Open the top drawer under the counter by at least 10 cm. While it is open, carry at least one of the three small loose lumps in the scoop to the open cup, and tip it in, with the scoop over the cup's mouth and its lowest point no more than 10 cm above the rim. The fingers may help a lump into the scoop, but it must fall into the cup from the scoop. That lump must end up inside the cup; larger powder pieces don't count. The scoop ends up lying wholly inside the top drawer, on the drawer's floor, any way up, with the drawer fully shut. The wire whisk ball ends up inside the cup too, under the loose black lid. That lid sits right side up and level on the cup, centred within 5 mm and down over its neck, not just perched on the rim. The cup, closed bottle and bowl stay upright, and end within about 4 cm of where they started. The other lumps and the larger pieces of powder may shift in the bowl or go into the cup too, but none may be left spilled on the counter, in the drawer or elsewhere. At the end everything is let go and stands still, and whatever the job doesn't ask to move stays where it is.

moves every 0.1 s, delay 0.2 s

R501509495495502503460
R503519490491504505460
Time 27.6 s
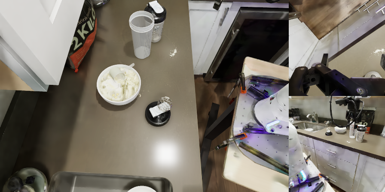C563 R570617406498600501435499424088e660537323

R506540478480509511460
R508557469471513516460
R509569463465516521470
R509574461462518524480
R509575460462518524491
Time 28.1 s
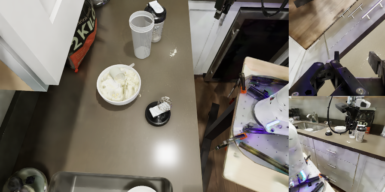C563 R572627399488597481428478434049e660537325

R508574459462519524500
R504574459464518523500
R501575460465518521500
R494576459471515517500
R488578459477511512500
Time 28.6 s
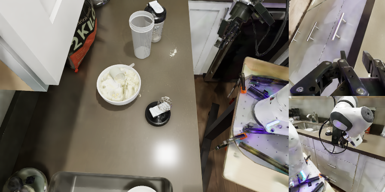C563 R575653383452568444432431475034e655537336

R479577459486506506500
R472577458492503503500
R466572456496500500500
R463567455
R465554461
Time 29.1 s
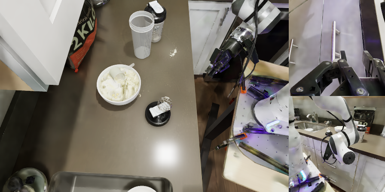C563 R570675368435544438442419503034e625540352

R467542468
R474528478
R479517486
R487508494
R492503499
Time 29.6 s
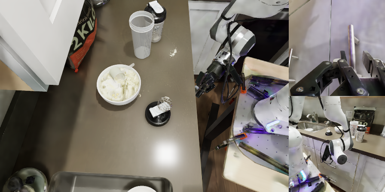C563 R558695352437544436440420504034e599552355

R495500502
R496499502
R496498501
R497498501
R498499500
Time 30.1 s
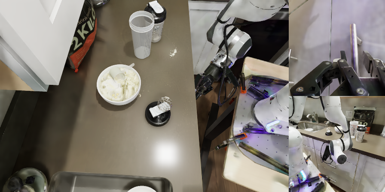C563 R555698350437544436440420504034e596554355

R499499500
hold
hold
hold
R500500500500500500466
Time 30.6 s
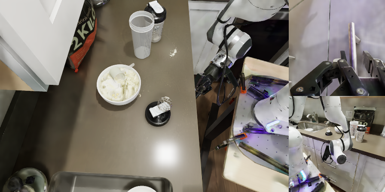C563 R554697350436543437441419504034e596554355

R500500500500500500466
R500500500500500500469
R501500500500500500480
R500498500500500501488
R500498500500500501488
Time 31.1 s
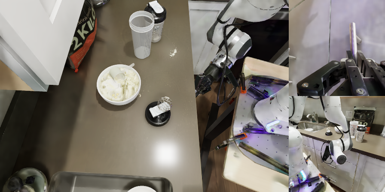C563 R555698350436544437441419504013e596554355

R511498499500500501488
R522498499
R543498497
R563498496
R579498495
R589498494
R587498494
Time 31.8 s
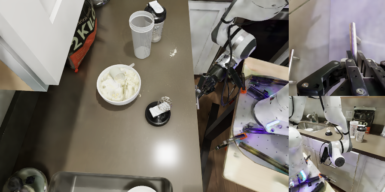C563 R562698350435543437443418504013e598554358

R580498494
R562498495
R546498496
R527498497
R515498498
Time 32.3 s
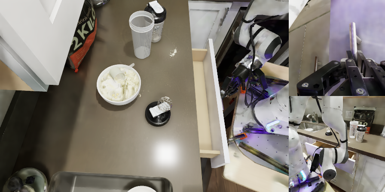C563 R588698348435543438443418504013e603554366

R509498498
R508498498
R508498498
R508498498
R507498498
R504498499
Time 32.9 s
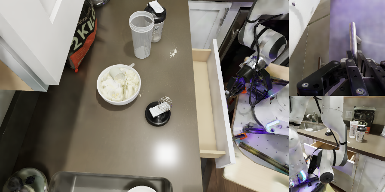C563 R592698348434543438442418504013e604555367

R501498499
R498498499
R497498499
R497498499
R497498499
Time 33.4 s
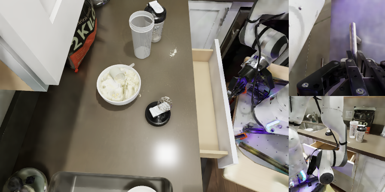C563 R594698348436544437442419503013e604555367

R497498499
R497498499499500500514
R497498499499500500512
R497498499499500500512
R499502503
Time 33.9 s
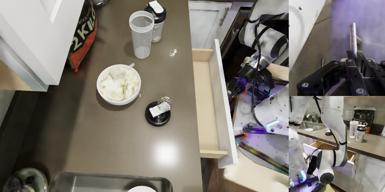C563 R594697348436543436442419504017e604555367

R507499512
R514493519
R514470526507494502500
R509449530513487507500
R498427531519479512500
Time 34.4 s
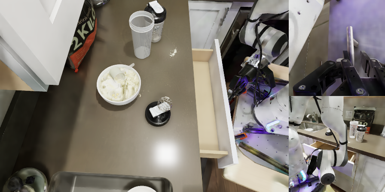C563 R596695348437542434442419503025e607553366

R487414530523475515500
R470404527527472520500e692471404
R454394527531468527500e682492406
R429394523535464534500e656506419
R413395518539461538500
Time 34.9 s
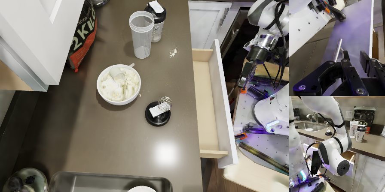C563 R605677354459547422448418478025e636539351

R401410505538461537500
R403432488534462532500
R410462477531462525500
R413482474530461522500
R412491475530458521500
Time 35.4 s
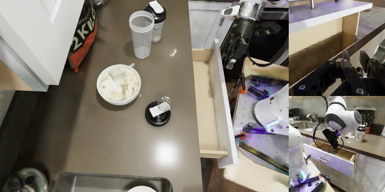C563 R575647355475565428503427432025e669540336

R409493477530457521500
R407494480530456520500
R405495481531456520500
R404496482532456520500
R403497481532456520500
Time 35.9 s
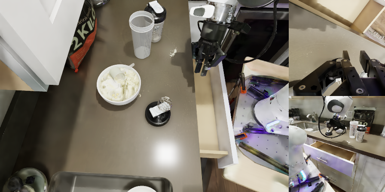C563 R545639343486584447556463426025e660538341

R402496479531456519500
R401496478530457518500
R401498477528460516500
R401501477526462515500
R405512479521469511500
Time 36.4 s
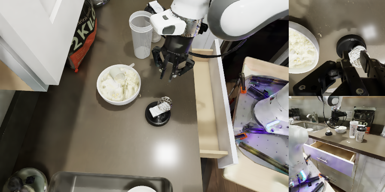C563 R514633335484595475591505459025e639536337

R408521482516474508500
R418534487511483503500
R426544491507489500500
R441542493504493499500
R453538492501495499500
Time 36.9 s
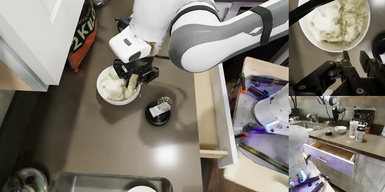C563 R486634329477597491597522492025e617539330

R467527492499496500500
R477517492498496500500
R485511492497496501500
R489509492497496501500
R492510491497496500500
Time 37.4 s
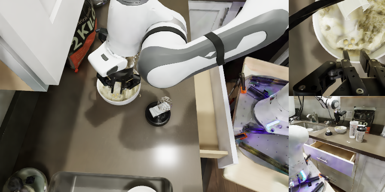C563 R474642329479598495598521495025e603545326

R493512491497497500500
R494512492498497500500
R495509495
R496505498
R497501500
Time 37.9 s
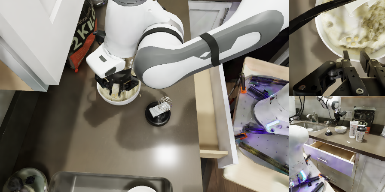C563 R473644327479597492598521497025e602546325

R498498500
R500497500
R501498500
R502499500
R502499500
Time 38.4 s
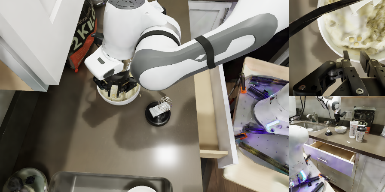C563 R471645327479597491598521498025e600547325

R502500500
R502500500
R502500500
R502500500
R502500500
R502500500
R502500500
R502500500
R502500500
R502500500
R503504500500498497494
R503508501500495495494
R504513501501491492495
R503517502501489491500
R498519502501489490500
R495519501501491490500
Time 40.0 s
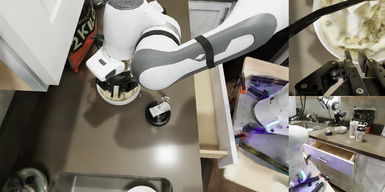C563 R474647327483598491598518502019e600547325

R492517501500493490500
R491515500500496491500
R491512500500497492500
R491511500500498492500
R492508500500499494500
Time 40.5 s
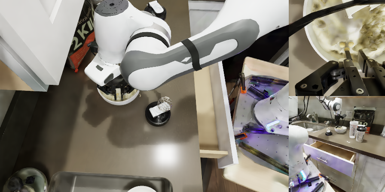C563 R475652327493599491599508511018e595551325

R492506500499499496500
R493504500499499497500
R494503500
R494502500
R494503499
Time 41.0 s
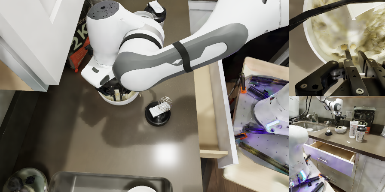C563 R475654327497600490599504511018e591553325

R494503499
R495503500
R497502500
hold
hold
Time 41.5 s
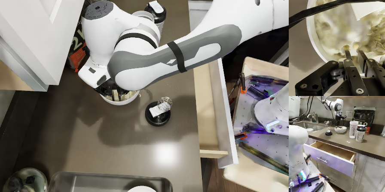C563 R473654327499599490599502512018e590555325

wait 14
R501495500501500503500
R501492500501500506500
R501487500501500509500
R502484500501500511500
R504484500501500510500
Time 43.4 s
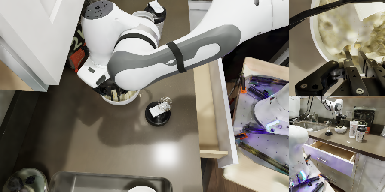C563 R472654327497599490599504512018e590554325

R505486500501500509500
R506490500501499506500
R505494500502499504500
R503497501
R501499501
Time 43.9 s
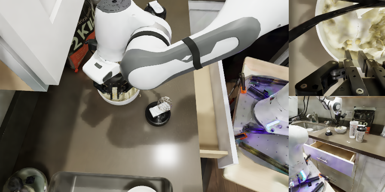C563 R472649327487599490598514511018e596550325

R500499502
R500499502
R500498503
R501498503
R501498503
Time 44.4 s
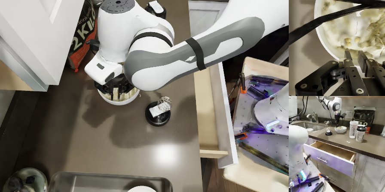C563 R473649326486598490598516512018e597549325

R501499503
R500500502
hold
hold
hold
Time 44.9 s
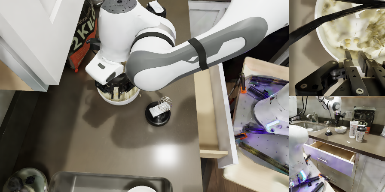C563 R473649327485599491598516513018e598549325

hold
R497502500498503498500
R496503500496505497500
R494505500494507496500
R492506499492508495500
R489507498491509494500
R487507498491509493500
R486508497492507493500
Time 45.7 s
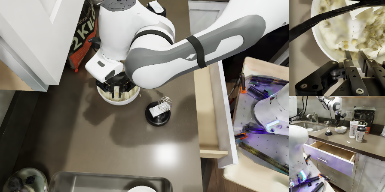C563 R474649328487599489599514507018e597549326

R486509496493506493500
R488510495494504493500
R489510495495503493500
R490508495496502495500
R490505495496502496500
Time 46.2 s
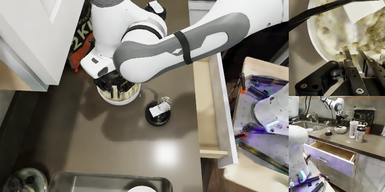C563 R473652329492599485600508500018e593552326

R491503494496501497500
R492501494496501498500
R493501495496501498500
R493501495496501498500
R494502496496501498500
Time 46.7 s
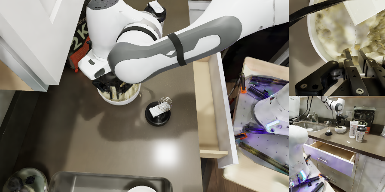C563 R472653329495599485600505499018e590554326

R494502497
R496502498
R498500498
R500499498
R501499498
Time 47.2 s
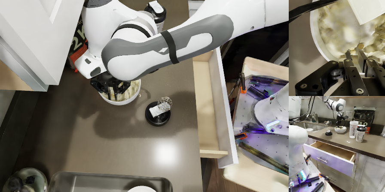C563 R470654328497598481600503497018e588556327

R501499498
R501499498
R501499498
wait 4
R501501500
R501503501
R502505501
R502507501500500499500
R502507501
R501506501
R501506501
R501506501
R501505501
R501504501
R501503501
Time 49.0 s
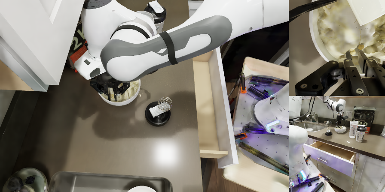C563 R470654327497598481600503498018e587556327

R501502501
R501502501
R500501501
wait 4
R500500501501500500482
R500500501501500500482
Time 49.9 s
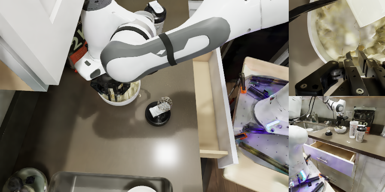C563 R470655327498598481600502498018e587557327

R500500501501500500485
R500499501501500500492
R500499501501500500492
R500499501501500500492
hold
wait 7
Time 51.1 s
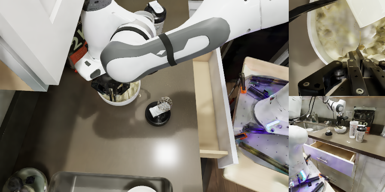C563 R470655327498598481600502498009e587557327

hold
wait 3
R499492501500500506492
R499485501500500511491
R503477504506496517491
R511471506511491520491
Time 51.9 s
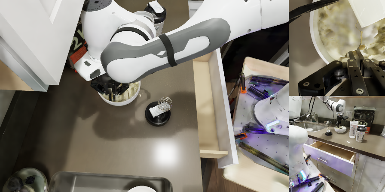C563 R469655328495598482600504498009e588556326

R520476510519485515492
R527483512525481509492
R529493514528480503492
R526499516529480500492
R523503517530481498492
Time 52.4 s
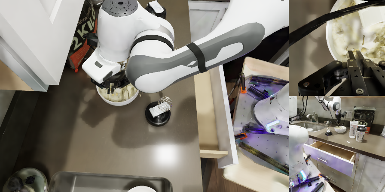C563 R468647332479598499597521512009e597549325

R521503518530481498492
R518504518527483498492
R516504517523485498492
R511505517515490499492
R506506518509494499491
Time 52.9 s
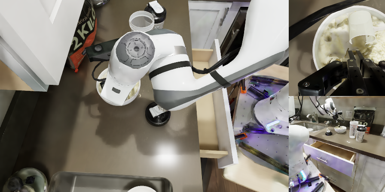C563 R475648339477591535589506545009e602546322

R502506517504497500492
R499507515
R498506510
R498506506
R499505504
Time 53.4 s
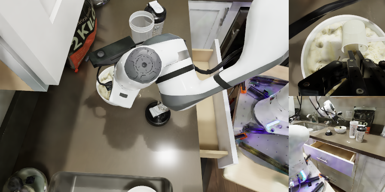C563 R476649344475586544586499551009e602546321

R499504504
R499503504
R499503504
R500502503
R500501502
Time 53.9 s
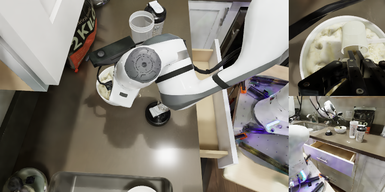C563 R476650345474586544586499551009e602546321

hold
hold
hold
hold
R500500499500500500514
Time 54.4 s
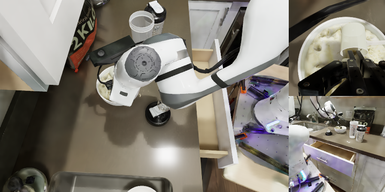C563 R476651346474586544586499552009e601547321

R500500499500500500506
R500500498500500500506
hold
R500500498
R500499498
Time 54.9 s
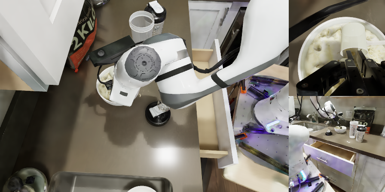C563 R476651346474586544586499552014e602547321

R502490495
R504481492
R509471493496509501500
R514462496491518501500
R517465504484533502500
R518472510478543502500
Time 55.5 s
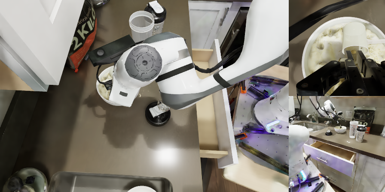C563 R476647344474586543587501550014e603546322

R517481515475550503500
R515487519474553503500
R513491519474554503500
R512492518474554503500
R510492516473554502500
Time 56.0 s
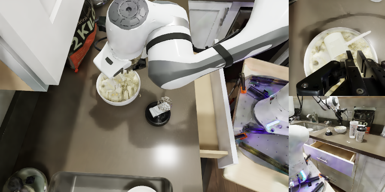C563 R482639349489596527599511498014e605544325

R510492515473554502500
R509495514474552501500
R509497513476550500500
R507509508481539497500
R506520504485530494500
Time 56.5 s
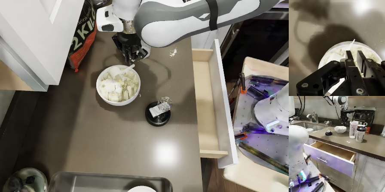C563 R486637358494600500576505435014e605544330

R503528498490518493500
R500532494494510493500
R499528493497506494500
R497522492497504496500
R496511493498503498500
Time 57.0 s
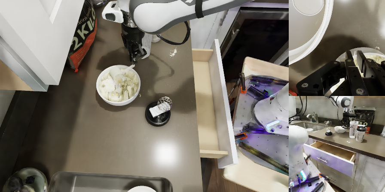C563 R489644361496599488554491416014e602546332

R495504493498502499500
R494499494498502500500
R494498494498502500500
R494498494498502500500
R494498494498502500500
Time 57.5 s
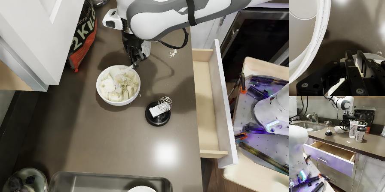C563 R489649361499599487553490416014e599547331

R495499494
R497500496
R500501497
R501500499
hold
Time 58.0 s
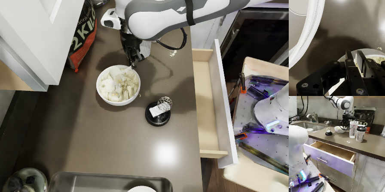C563 R488649359498599486551489415014e598548331

hold
hold
hold
hold
R502500500498501499500
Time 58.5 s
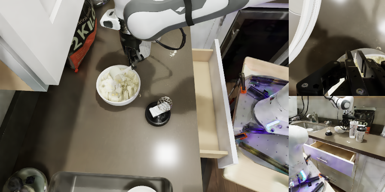C563 R488649359499599486551488415014e598548331

R502499499497501498500
R502499498496501498500
R501499498496501498500
hold
hold
R498502500
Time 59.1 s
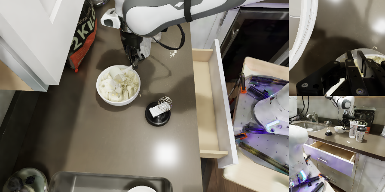C563 R489648358501598482549484414014e598548331

R498502500
hold
hold
hold
hold
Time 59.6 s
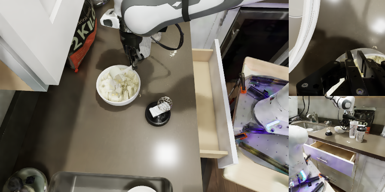C563 R489648358501598481549483414014e597549332

hold
hold
hold
hold
hold
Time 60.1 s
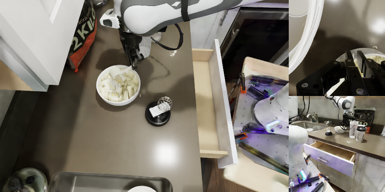C563 R488648358501598481549483415014e597549332

R501499500500500500486
R501499500500500500486
R501499500500500500488
hold
hold
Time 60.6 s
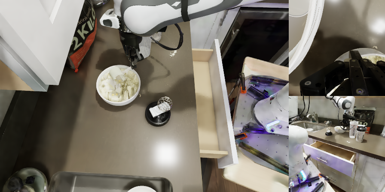C563 R488648358501598481549483415003e597549332

hold
R502493497498502502498
R503488495495504505498
R506476487492508508498
R510467481490511510498
R515455477489516512498
R519446474489521513498
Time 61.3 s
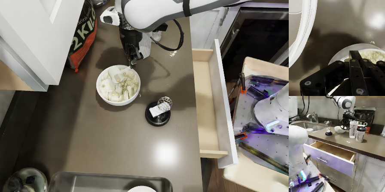C563 R488645357497597476547480414003e599547332

R523441480489524514498
R527438486489526514498
R531446507489525513498
R534454525490523512498
R535467542492520511498
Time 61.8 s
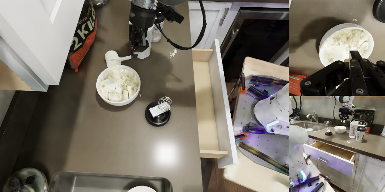C563 R490625353476592468530476408003e617539335

R534476553494518509498
R532486555495514507498
R530493553496511505498
R527500549497507503498
R526504546498504502498
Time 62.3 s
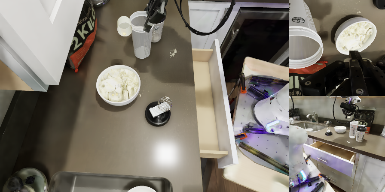C563 R501611371459585468512471405003e635536340

R525506543
R524506542
R519505534
R513504527
R505503516
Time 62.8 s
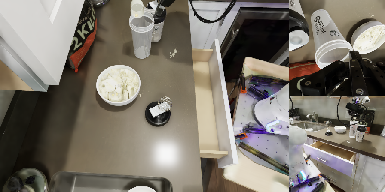C563 R511611389455584469508469405003e639536342

R500503508
R497504504
R497505503
R497505503
R498504503
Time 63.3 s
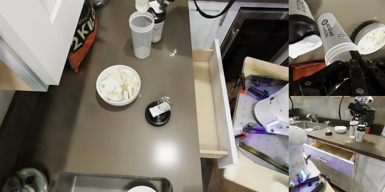C563 R514611393455583468509469405003e639536343

R498503503
R499502502
hold
hold
hold
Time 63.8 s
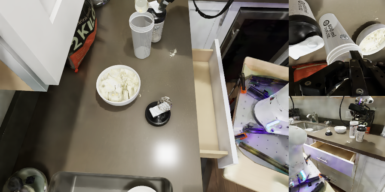C563 R513612394455584469508469405003e638536343

hold
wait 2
R501500501506501500498
R501500502511502500498
R502501505522504499498
R504501504530507499498
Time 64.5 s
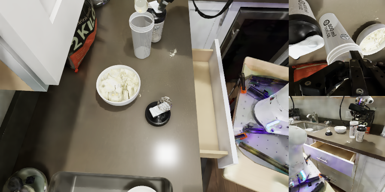C563 R513612395455584470509471405003e638536343

R507500500535509500498
R509497497536509501498
R511496494537508502498
R512495494538508502498
R511495494538508502498
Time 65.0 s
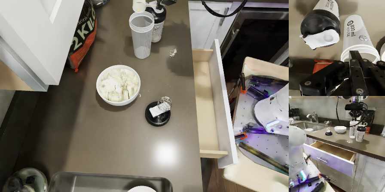C563 R511613398458591507501508400003e643536339

R510496493538508502498
R509496492535507502498
R508497492532506503498
R507497494524504503498
R507497496518503503498
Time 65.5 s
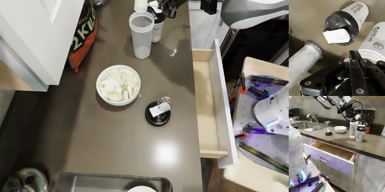C563 R513612398463577552493553416003e646535330

R508496498512502502498
R508496499507502502498
R508496498505501501498
R508497498504501501498
R507497497503500501498
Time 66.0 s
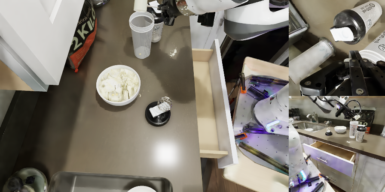C563 R513612397464567565490566426003e645535326

R507497497503500502498
R506498496
R505499497
R503500497
hold
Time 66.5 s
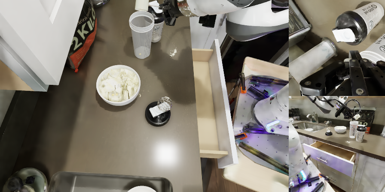C563 R514611397464565567488568428003e646536324

hold
R497500500
R497501500
R497501501
R498501501
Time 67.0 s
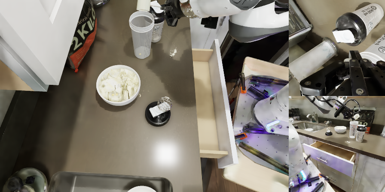C563 R515611396464564568488569428003e647536323

R498501501
R498501501
R498501501
R498501501
R498501501
R498501501
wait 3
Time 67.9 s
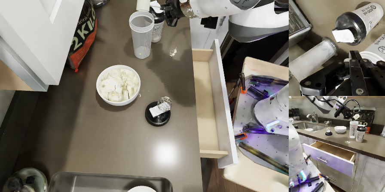C563 R515611396463564567488568428003e647536323

R499499501
R499498500
hold
hold
hold
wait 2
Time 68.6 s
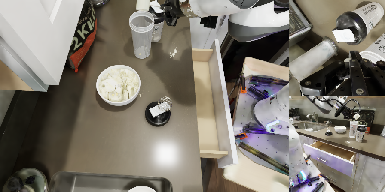C563 R515611397463564567488568428003e647536324

R507498490498501497498
R513496480497503495498
R529490459493506490498
R544483441490508486498
R556481426488509484498
R562483419487509483498
R564495419488509484498
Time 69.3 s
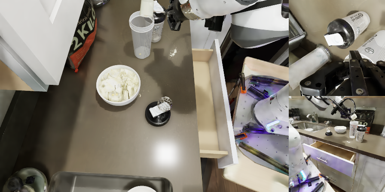C563 R518611389471571565490565424003e650536323

R563507422488508484498
R560518426488508484498
R558525429488508485498
R556528431489508485498
R556530431489509486498
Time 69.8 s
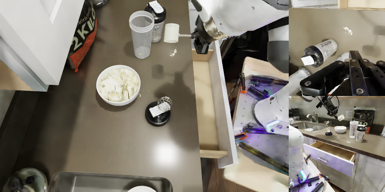C563 R539610357495584553493553415003e663539320

R557530431490510487498
R557531431490510487498
R556535433491510487498
R555539435491510487498
R549551444492509488498
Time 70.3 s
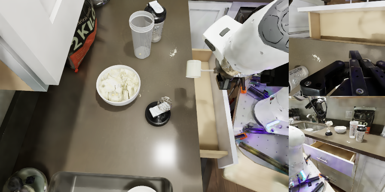C563 R557620331514590540494541409003e664539320

R544562452493509489498
R534576466496507491498
R525585476497506494498
R517592486499505496498
R514595492499504497498
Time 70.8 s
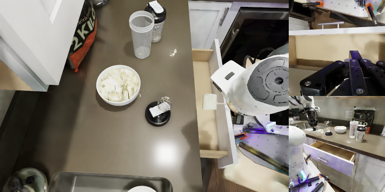C563 R570639313527591530493533406003e661538320

R512595495500504498498
R510594498500504498498
R508584501501503499498
R507575502501503498498
R506559501501503498498
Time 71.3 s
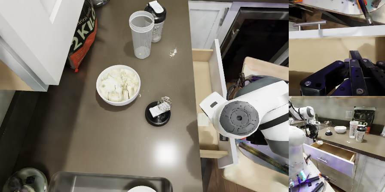C563 R572672310529591528491531405003e642536320

R505546501501502499498
R505534500
R504526500
R503515501
R502508501502502500498
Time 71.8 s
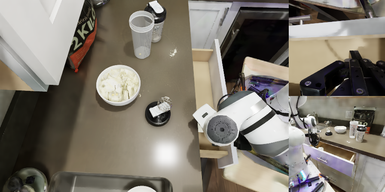C563 R573692310531591527492531405003e622538322

R501503502502502500498
R501501503
R503501503
R503501503
R503501503
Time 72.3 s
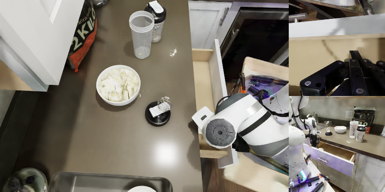C563 R573695309531591527492531405003e618539323

R504501502
R504500502
R503500501
R503500501
R503500501
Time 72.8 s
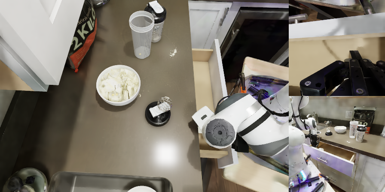C563 R573695310531591528490532406003e617539323

R503500501
R502500501
hold
hold
hold
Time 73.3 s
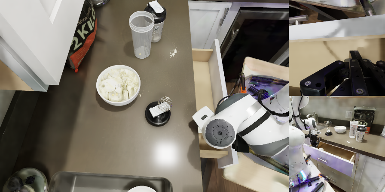C563 R574695310531591528490533406003e617539323

R501500500500500500516
R501500500500500500516
R500499500500500500514
R498498499
R497487497500500502500
R497476495500499503500
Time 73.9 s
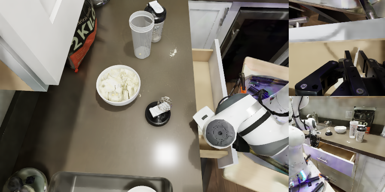C563 R575695310532590529490533406018e618539323

R497457491501498504500
R498441488501497506500
R501430484502495508500
R505426480502494510500
R523441470503492513500
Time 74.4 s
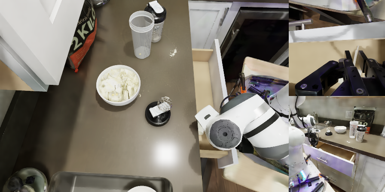C563 R574687308530590530490535407018e627538321

R539457462504490516500
R550483460505489517500
R554502463505490517500
R538523478503494513500
R519538489500497509500
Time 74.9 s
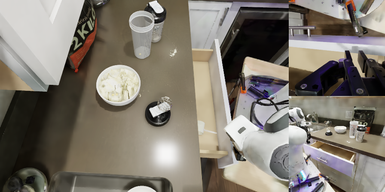C563 R583672295513591539494540408018e654537318

R505539496498500504500
R499535497497501500500
R497524494497501499500
R498515492497501499500
R498508491497500499500
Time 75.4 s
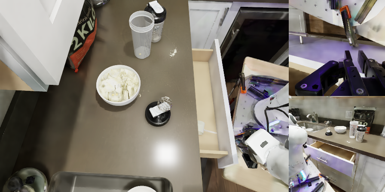C563 R591682293502590543494543410018e658538317

R497503491
R496501491
R496500491
R497500493
R498500495
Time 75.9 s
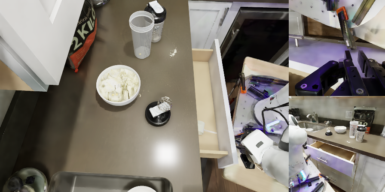C563 R591685293504591541494541409018e653537316

R499500497
hold
hold
hold
hold
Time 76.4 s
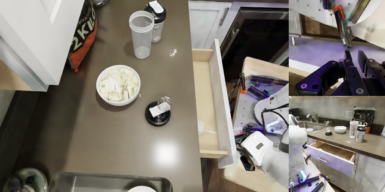C563 R590684291503592540495540409018e653537315

hold
R496500501
R492500501
R489500501
R487501500
R487501500
R485500500
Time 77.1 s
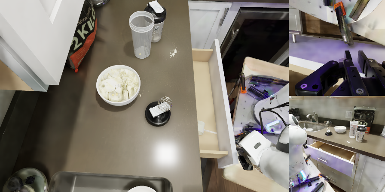C563 R588684291503591541495541409018e651537315

R478500500499501503500
R473500500499501507500
R463500501499501514500
R456499501499501519500
R451499502499501523500
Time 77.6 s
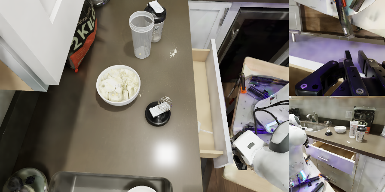C563 R582685292500591541494541409018e647537314

R449498502499500525500
R448497502499500525500
R450497502499500525500
R463496502499501518500
R466496501499501516500
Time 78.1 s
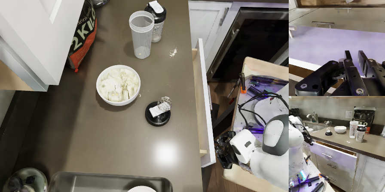C563 R566686293475588540484537409018e642537311

R468495501500501515500
R469496500500500515500e476501504
R475495500500501511500e480500506
R477495500500501507500
R479494500501501505500
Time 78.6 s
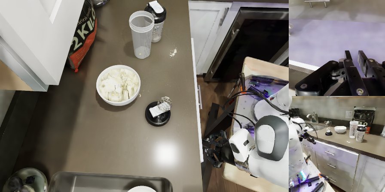C563 R555686294457581539478533408018e637538310

R481494500501501504500
R482494500501501503500
R482494500
R483494500
R482494500
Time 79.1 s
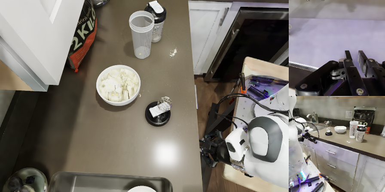C563 R551686294455580539476531408018e630538313

R482494500
R484494500
R486494500
R489494500
R489493501
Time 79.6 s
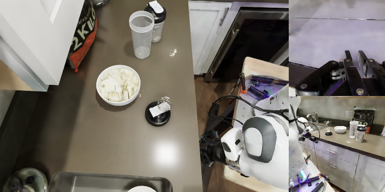C563 R548686294455580539476531408018e623538319

R489493502502500503500
R489493502502500503500
R489492502502500503500
R489492502502500503500
R489492502502500503500
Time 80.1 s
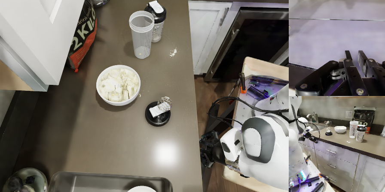C563 R548686293455581539476530408018e621538320

R489492502502500503500
R500492501501500501540
R512492501499500499540
R530484501497499496540
R543475506498497495540
R532445510497496496535e632502498
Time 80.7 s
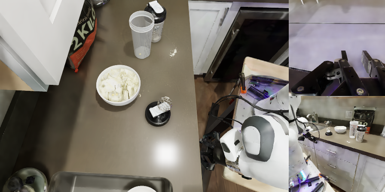C563 R550687291460584535476527407036e626538319

R517417510494495497524e634506532
R504396509491495495515e627511558
R501384508488495493505e613516572
R501383507486494490500e592519572
R502389506485493489500
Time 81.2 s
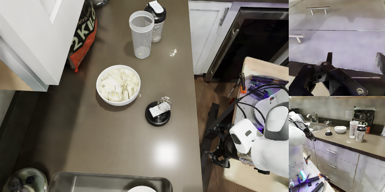C563 R557672294468589533478527406075e654538316

R488412513486493487500
R474432520486494485500
R457462527487494483500
R444484529487495483500
R436502530489495483500
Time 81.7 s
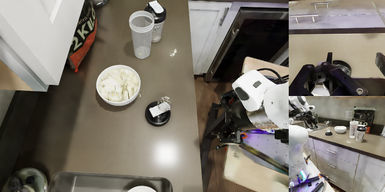C563 R550635301477596518485515402075e671541333

R431511529489496483500
R434513524490496484500
R438511520491496486500
R452507512492496489500
R464503505493496491500
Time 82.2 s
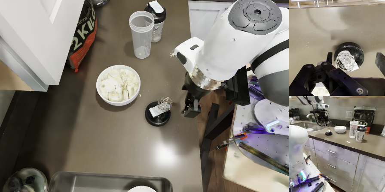C563 R528634316491599506489505401075e649536332

R481499497495497494500
R492496492496497496500
R500495490496497497500
R504494489496497497500
R506494489496497498500
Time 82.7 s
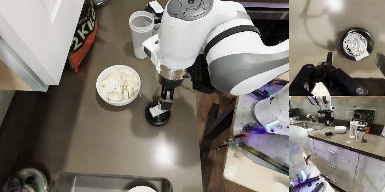C563 R516637321498600503490503401075e632536330

R505495489496497498500
R505496491497498498500
R504497493
R503498496
R501499499
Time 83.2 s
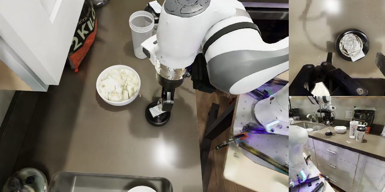C563 R516636319500600501492501400075e631536330

hold
hold
hold
hold
hold
hold
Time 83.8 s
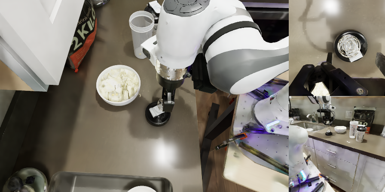C563 R516636319501600500493500400075e631536330

hold
R501508500
R501516501
R501527501
R500537502
R498539501
R497537501
R496530500
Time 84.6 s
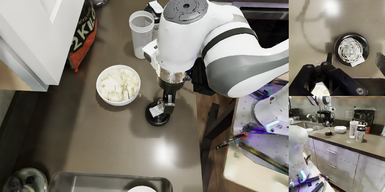C563 R518641319502600500492500400075e630536330

R496525500
R496517500
R496512500
R496508500
R496507500
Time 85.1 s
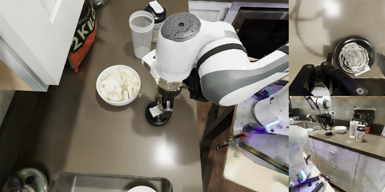C563 R518649319502600500492501400075e627537329

R497506500
R497506500
R498506500
R498505500
R499503500
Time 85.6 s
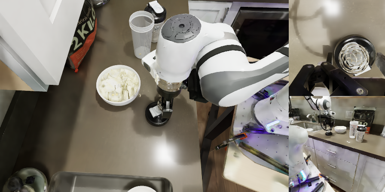C563 R517650319501600500493500400075e626537329

hold
hold
hold
hold
R500499501499500500460
R500499501499500500460
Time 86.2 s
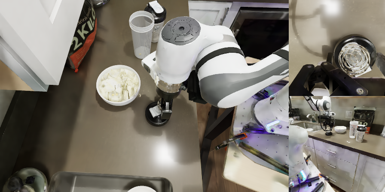C563 R517651319501600500493500400075e626537329

R500499501500500501460
R500498501500500501460
R501498500500500500460
R501499500500500500460
R501487500500500500460
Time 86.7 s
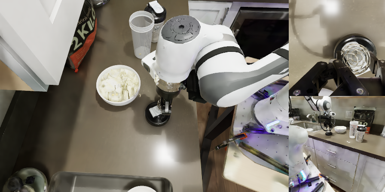C563 R516651319500600499493499400046e626537329

R501476500500500500460
R498457511500500502490
R496441523501500503490
R491437545501500506490
R487439562502500508490
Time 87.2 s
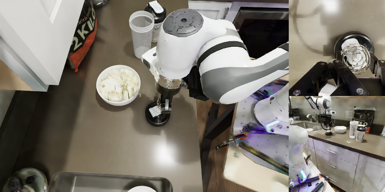C563 R515646320498600499492499400046e628536330

R485445574502500509490
R485450579503500509490
R483452578504499509490
R482453577504499509490
R480457575504499509490
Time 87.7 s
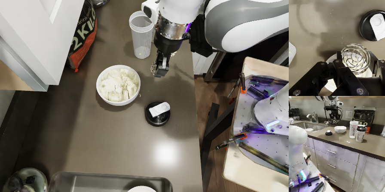C563 R509625343485599498492497400046e636535334

R478462574503499508490
R477475571503499506490
R474486568502500504490
R472499563
R471507559
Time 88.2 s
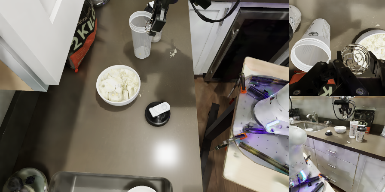C563 R505611369474597500493499400046e638536336

R473509546
R476508536
R481505521
R485502510
R489500504
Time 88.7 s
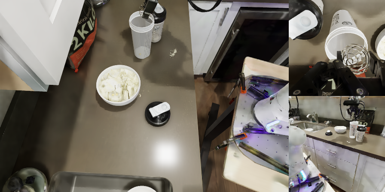C563 R499612390472596501492499400046e627537338

R491499501
R492499500
R494500500
R496501499
R499501499
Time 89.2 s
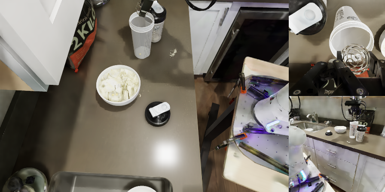C563 R497612392472596502492500400046e624538339

hold
R501499498
R502499498
R501499498
hold
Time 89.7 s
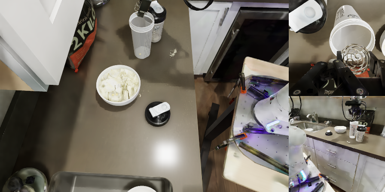C563 R496612392473596502492500400046e622538339

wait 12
R502507500
R502515499
R502522499
R500526500
R498524501
R497522502
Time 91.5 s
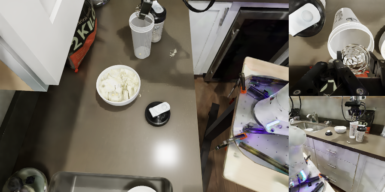C563 R497615391474597501492499400046e622538339

R496515503
R495510503
R494507503
R494505504
R494505504
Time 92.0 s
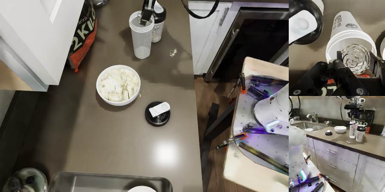C563 R498620391474597501492499400046e622538339

R495505503
R496504502
R498503502
hold
hold
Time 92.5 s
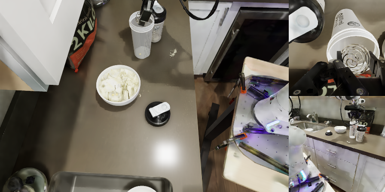C563 R496621391473596502492500400046e621538339

hold
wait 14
R501499499499500500514
R501499499499500500510
R501499499500499500510
hold
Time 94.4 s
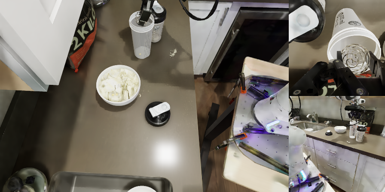C563 R496621392473596502492500400049e621538339

hold
hold
R503491500
R505482500
R508472486500497500500
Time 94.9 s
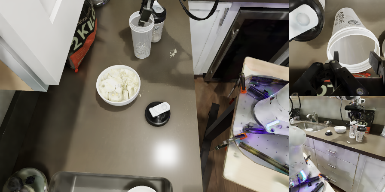C563 R496621392472596502493500400056e622538339

R510466472500495500500
R510475449500490501500
R510486432501486501500
R512502421501484502500
R516514418502484501500
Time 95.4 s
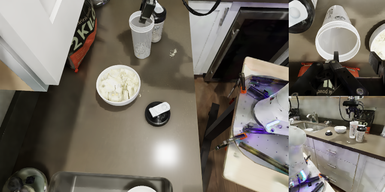C563 R497611382470596498499498400056e627537338

R518523420502484502500
R519527424502485503500
R520529426502486504500
R520530427502486504500
R520530427502486504500
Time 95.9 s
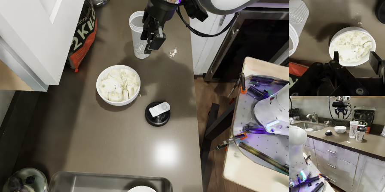C563 R500615351470595491520497402056e636536335

R520530427501486504500
R518536433501487504500
R516541440500488504500
R511548460499492504500
R507551478499496503500
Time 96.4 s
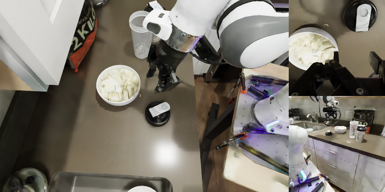C563 R506626322470594487538499407056e641535333

R502545493
R499537500
R496523500
R496512499
R496506499
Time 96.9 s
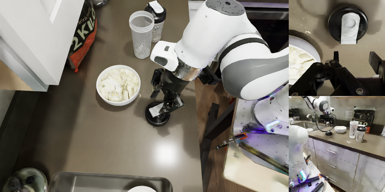C563 R509641315469594485543499410056e639535332

R496504499
R496503499
R497504499
R497504499
R498504500
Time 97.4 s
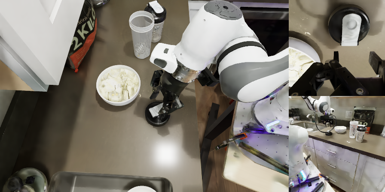C563 R508642315468594485543499409056e637535332

R499503500
hold
hold
hold
hold
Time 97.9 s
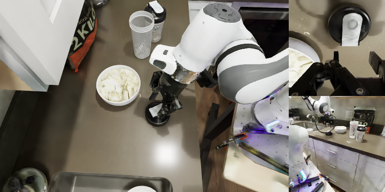C563 R508644314468593484542499409056e636535332

R499506499
R497514499
R495524498
R494532497
R493531497
R494527498
R494520499
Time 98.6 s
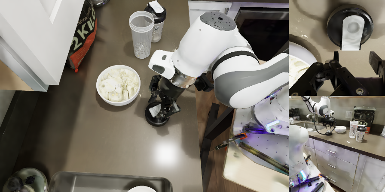C563 R507649314468593484542499409056e632536331

R495515499
R496509499
R497504499
R498501499
R498499499
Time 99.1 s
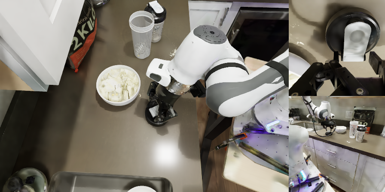C563 R506657313468593484542499409056e626537330

R498499499
R498499499
R498499499
R498499499
R498499500
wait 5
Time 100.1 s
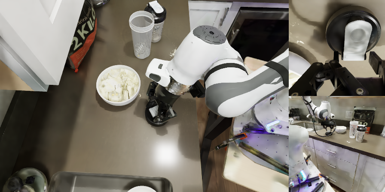C563 R505656313467593484542500409056e626537329

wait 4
R501500499500499500460
R501500499500499500460
R501499499500499500460
R501499500500500499460
R501499500500500499460
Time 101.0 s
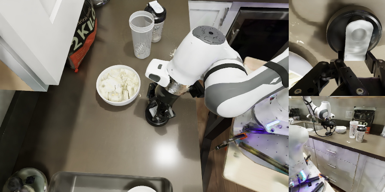C563 R505657313468593484543500410042e626537329

R501499500500500499460
R500489500
R500479501
R500458504500502501490
R500440509501503502490
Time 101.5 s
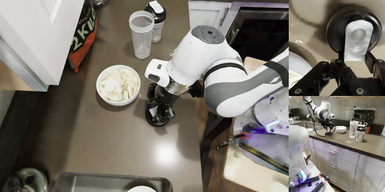C563 R505656313469594484543499410041e627537330

R500429526500510504490
R500424541500516506490
R500428558500523508490
R500433568500527509490
R500437571500529509490
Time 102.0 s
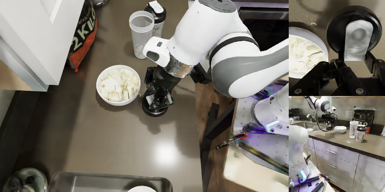C563 R502636319463592485536499407041e636536332

R500439571500530509490
R499440570500530510490
R498439569501531510490
R496447569501527509490
R495455569501524507490
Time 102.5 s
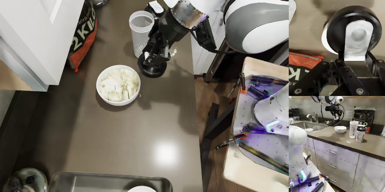C563 R499613346450586499502500400041e647535334

R492472569501517505490
R490487569501512503490
R487499568501507501490
R484507567502503500490
R484510556
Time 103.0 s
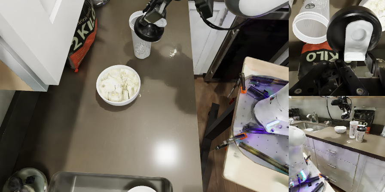C563 R498599371444582511478498402041e648536334

R485511545
R487510531
R489508522
R490504512
R492500506
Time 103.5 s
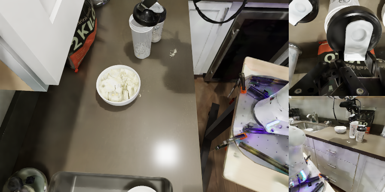C563 R496604390445583513476499403041e640535337

R493497502
R494497501
R494497501
R495498501
R496498501
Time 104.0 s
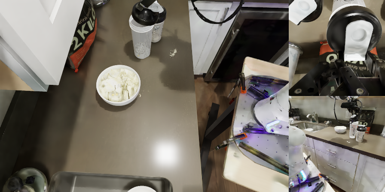C563 R495605392446583513476499403041e638536337

R497499501
R498500501
hold
hold
hold
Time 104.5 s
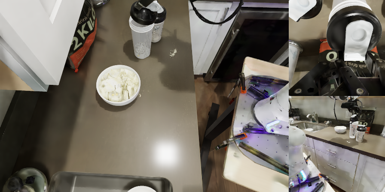C563 R494604392444582514476500403041e638536337

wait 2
R500503500
R500506500499501499490
R500506500
R500508500
R500508500
R500507499
R498507500
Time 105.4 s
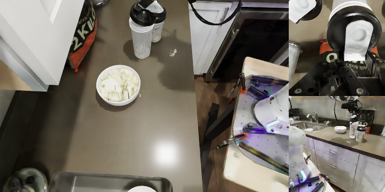C563 R494606392445582513476500403041e637536337

R496507500
R497505500
R497506501
R496506501
R496508501
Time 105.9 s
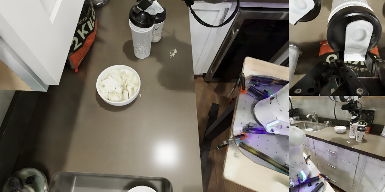C563 R492608393445582513476499403041e635536337

R497509501500500499490
R498507501
R497506501499500496490
R497505501499500494490
R496506501498500491490
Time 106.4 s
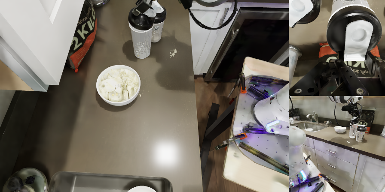C563 R491611393445583513475499403041e633536338

R496506501497500489490
R496506502497500488490
R496507502497501488490
R497507503497501488490
R497507503498501488490
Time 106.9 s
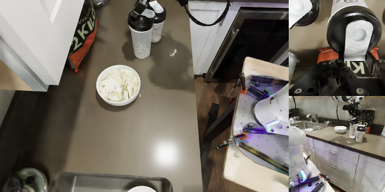C563 R490612393452587511477499403041e629537338

R499508503498502490490
R500508502498502492490
R502507502499502494490
R503505502499502495490
R504504502499502496490
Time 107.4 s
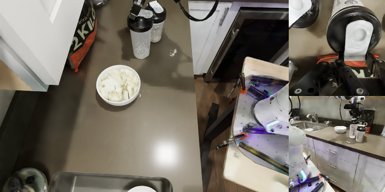C563 R489615393462592508478499403041e622538338

R505504501499502497490
R505503501499502497490
R505503501499502497490
R505503501499502498490
R504503501
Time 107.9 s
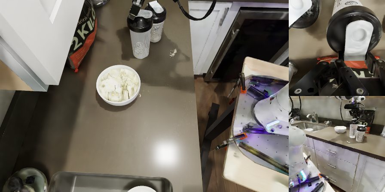C563 R489615393464593508478500403041e620539338

R503503501
R503503501
R503503501
R503503501
R503503500
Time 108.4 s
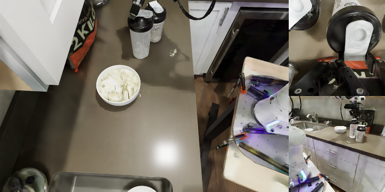C563 R489615393465593507476499403041e620539338

R502503500
R502503500
R502503500
R502502500501500499534
R502502500501500499534
R502502499501500499534
R499499500501500501526
R498495499501500502516
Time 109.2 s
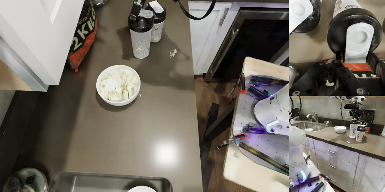C563 R490617393467594508476499403054e620539339

R498493499500500502506
R501485498
R503476498
R517467495
R531462491
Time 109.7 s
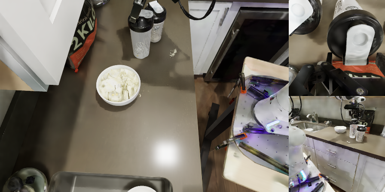C563 R490616393467594508475500403075e621539338

R544467487
R553475484
R548486484
R541493485
R528499488
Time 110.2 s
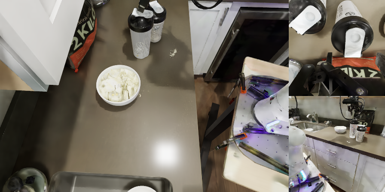C563 R499605392466594509475500403075e631536338

R517502491
R510503494
R506503496
R504502497
R504501498
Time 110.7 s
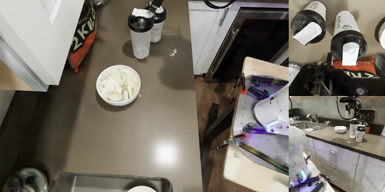C563 R506604389466594508475500403075e640536337

R504500498
R503499499
R502499499
hold
hold
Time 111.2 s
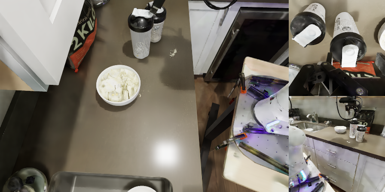C563 R507604389466594508475499403075e640536337

hold
hold
hold
hold
hold
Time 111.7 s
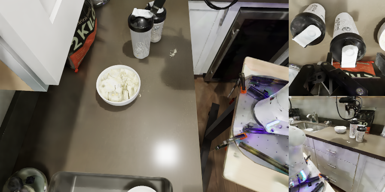C563 R508604389466594508475499403075e641535337

hold
hold
hold
hold
hold
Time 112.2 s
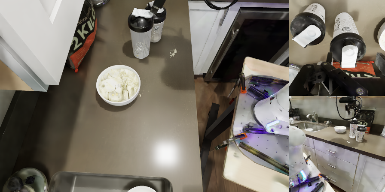C563 R508604389466594508475499403075e641535337

hold
hold
hold
hold
hold
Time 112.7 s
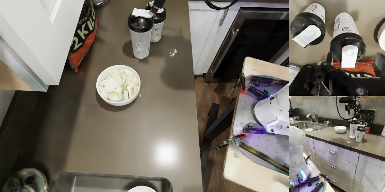C563 R508604389466594508475499403075e641535337

done
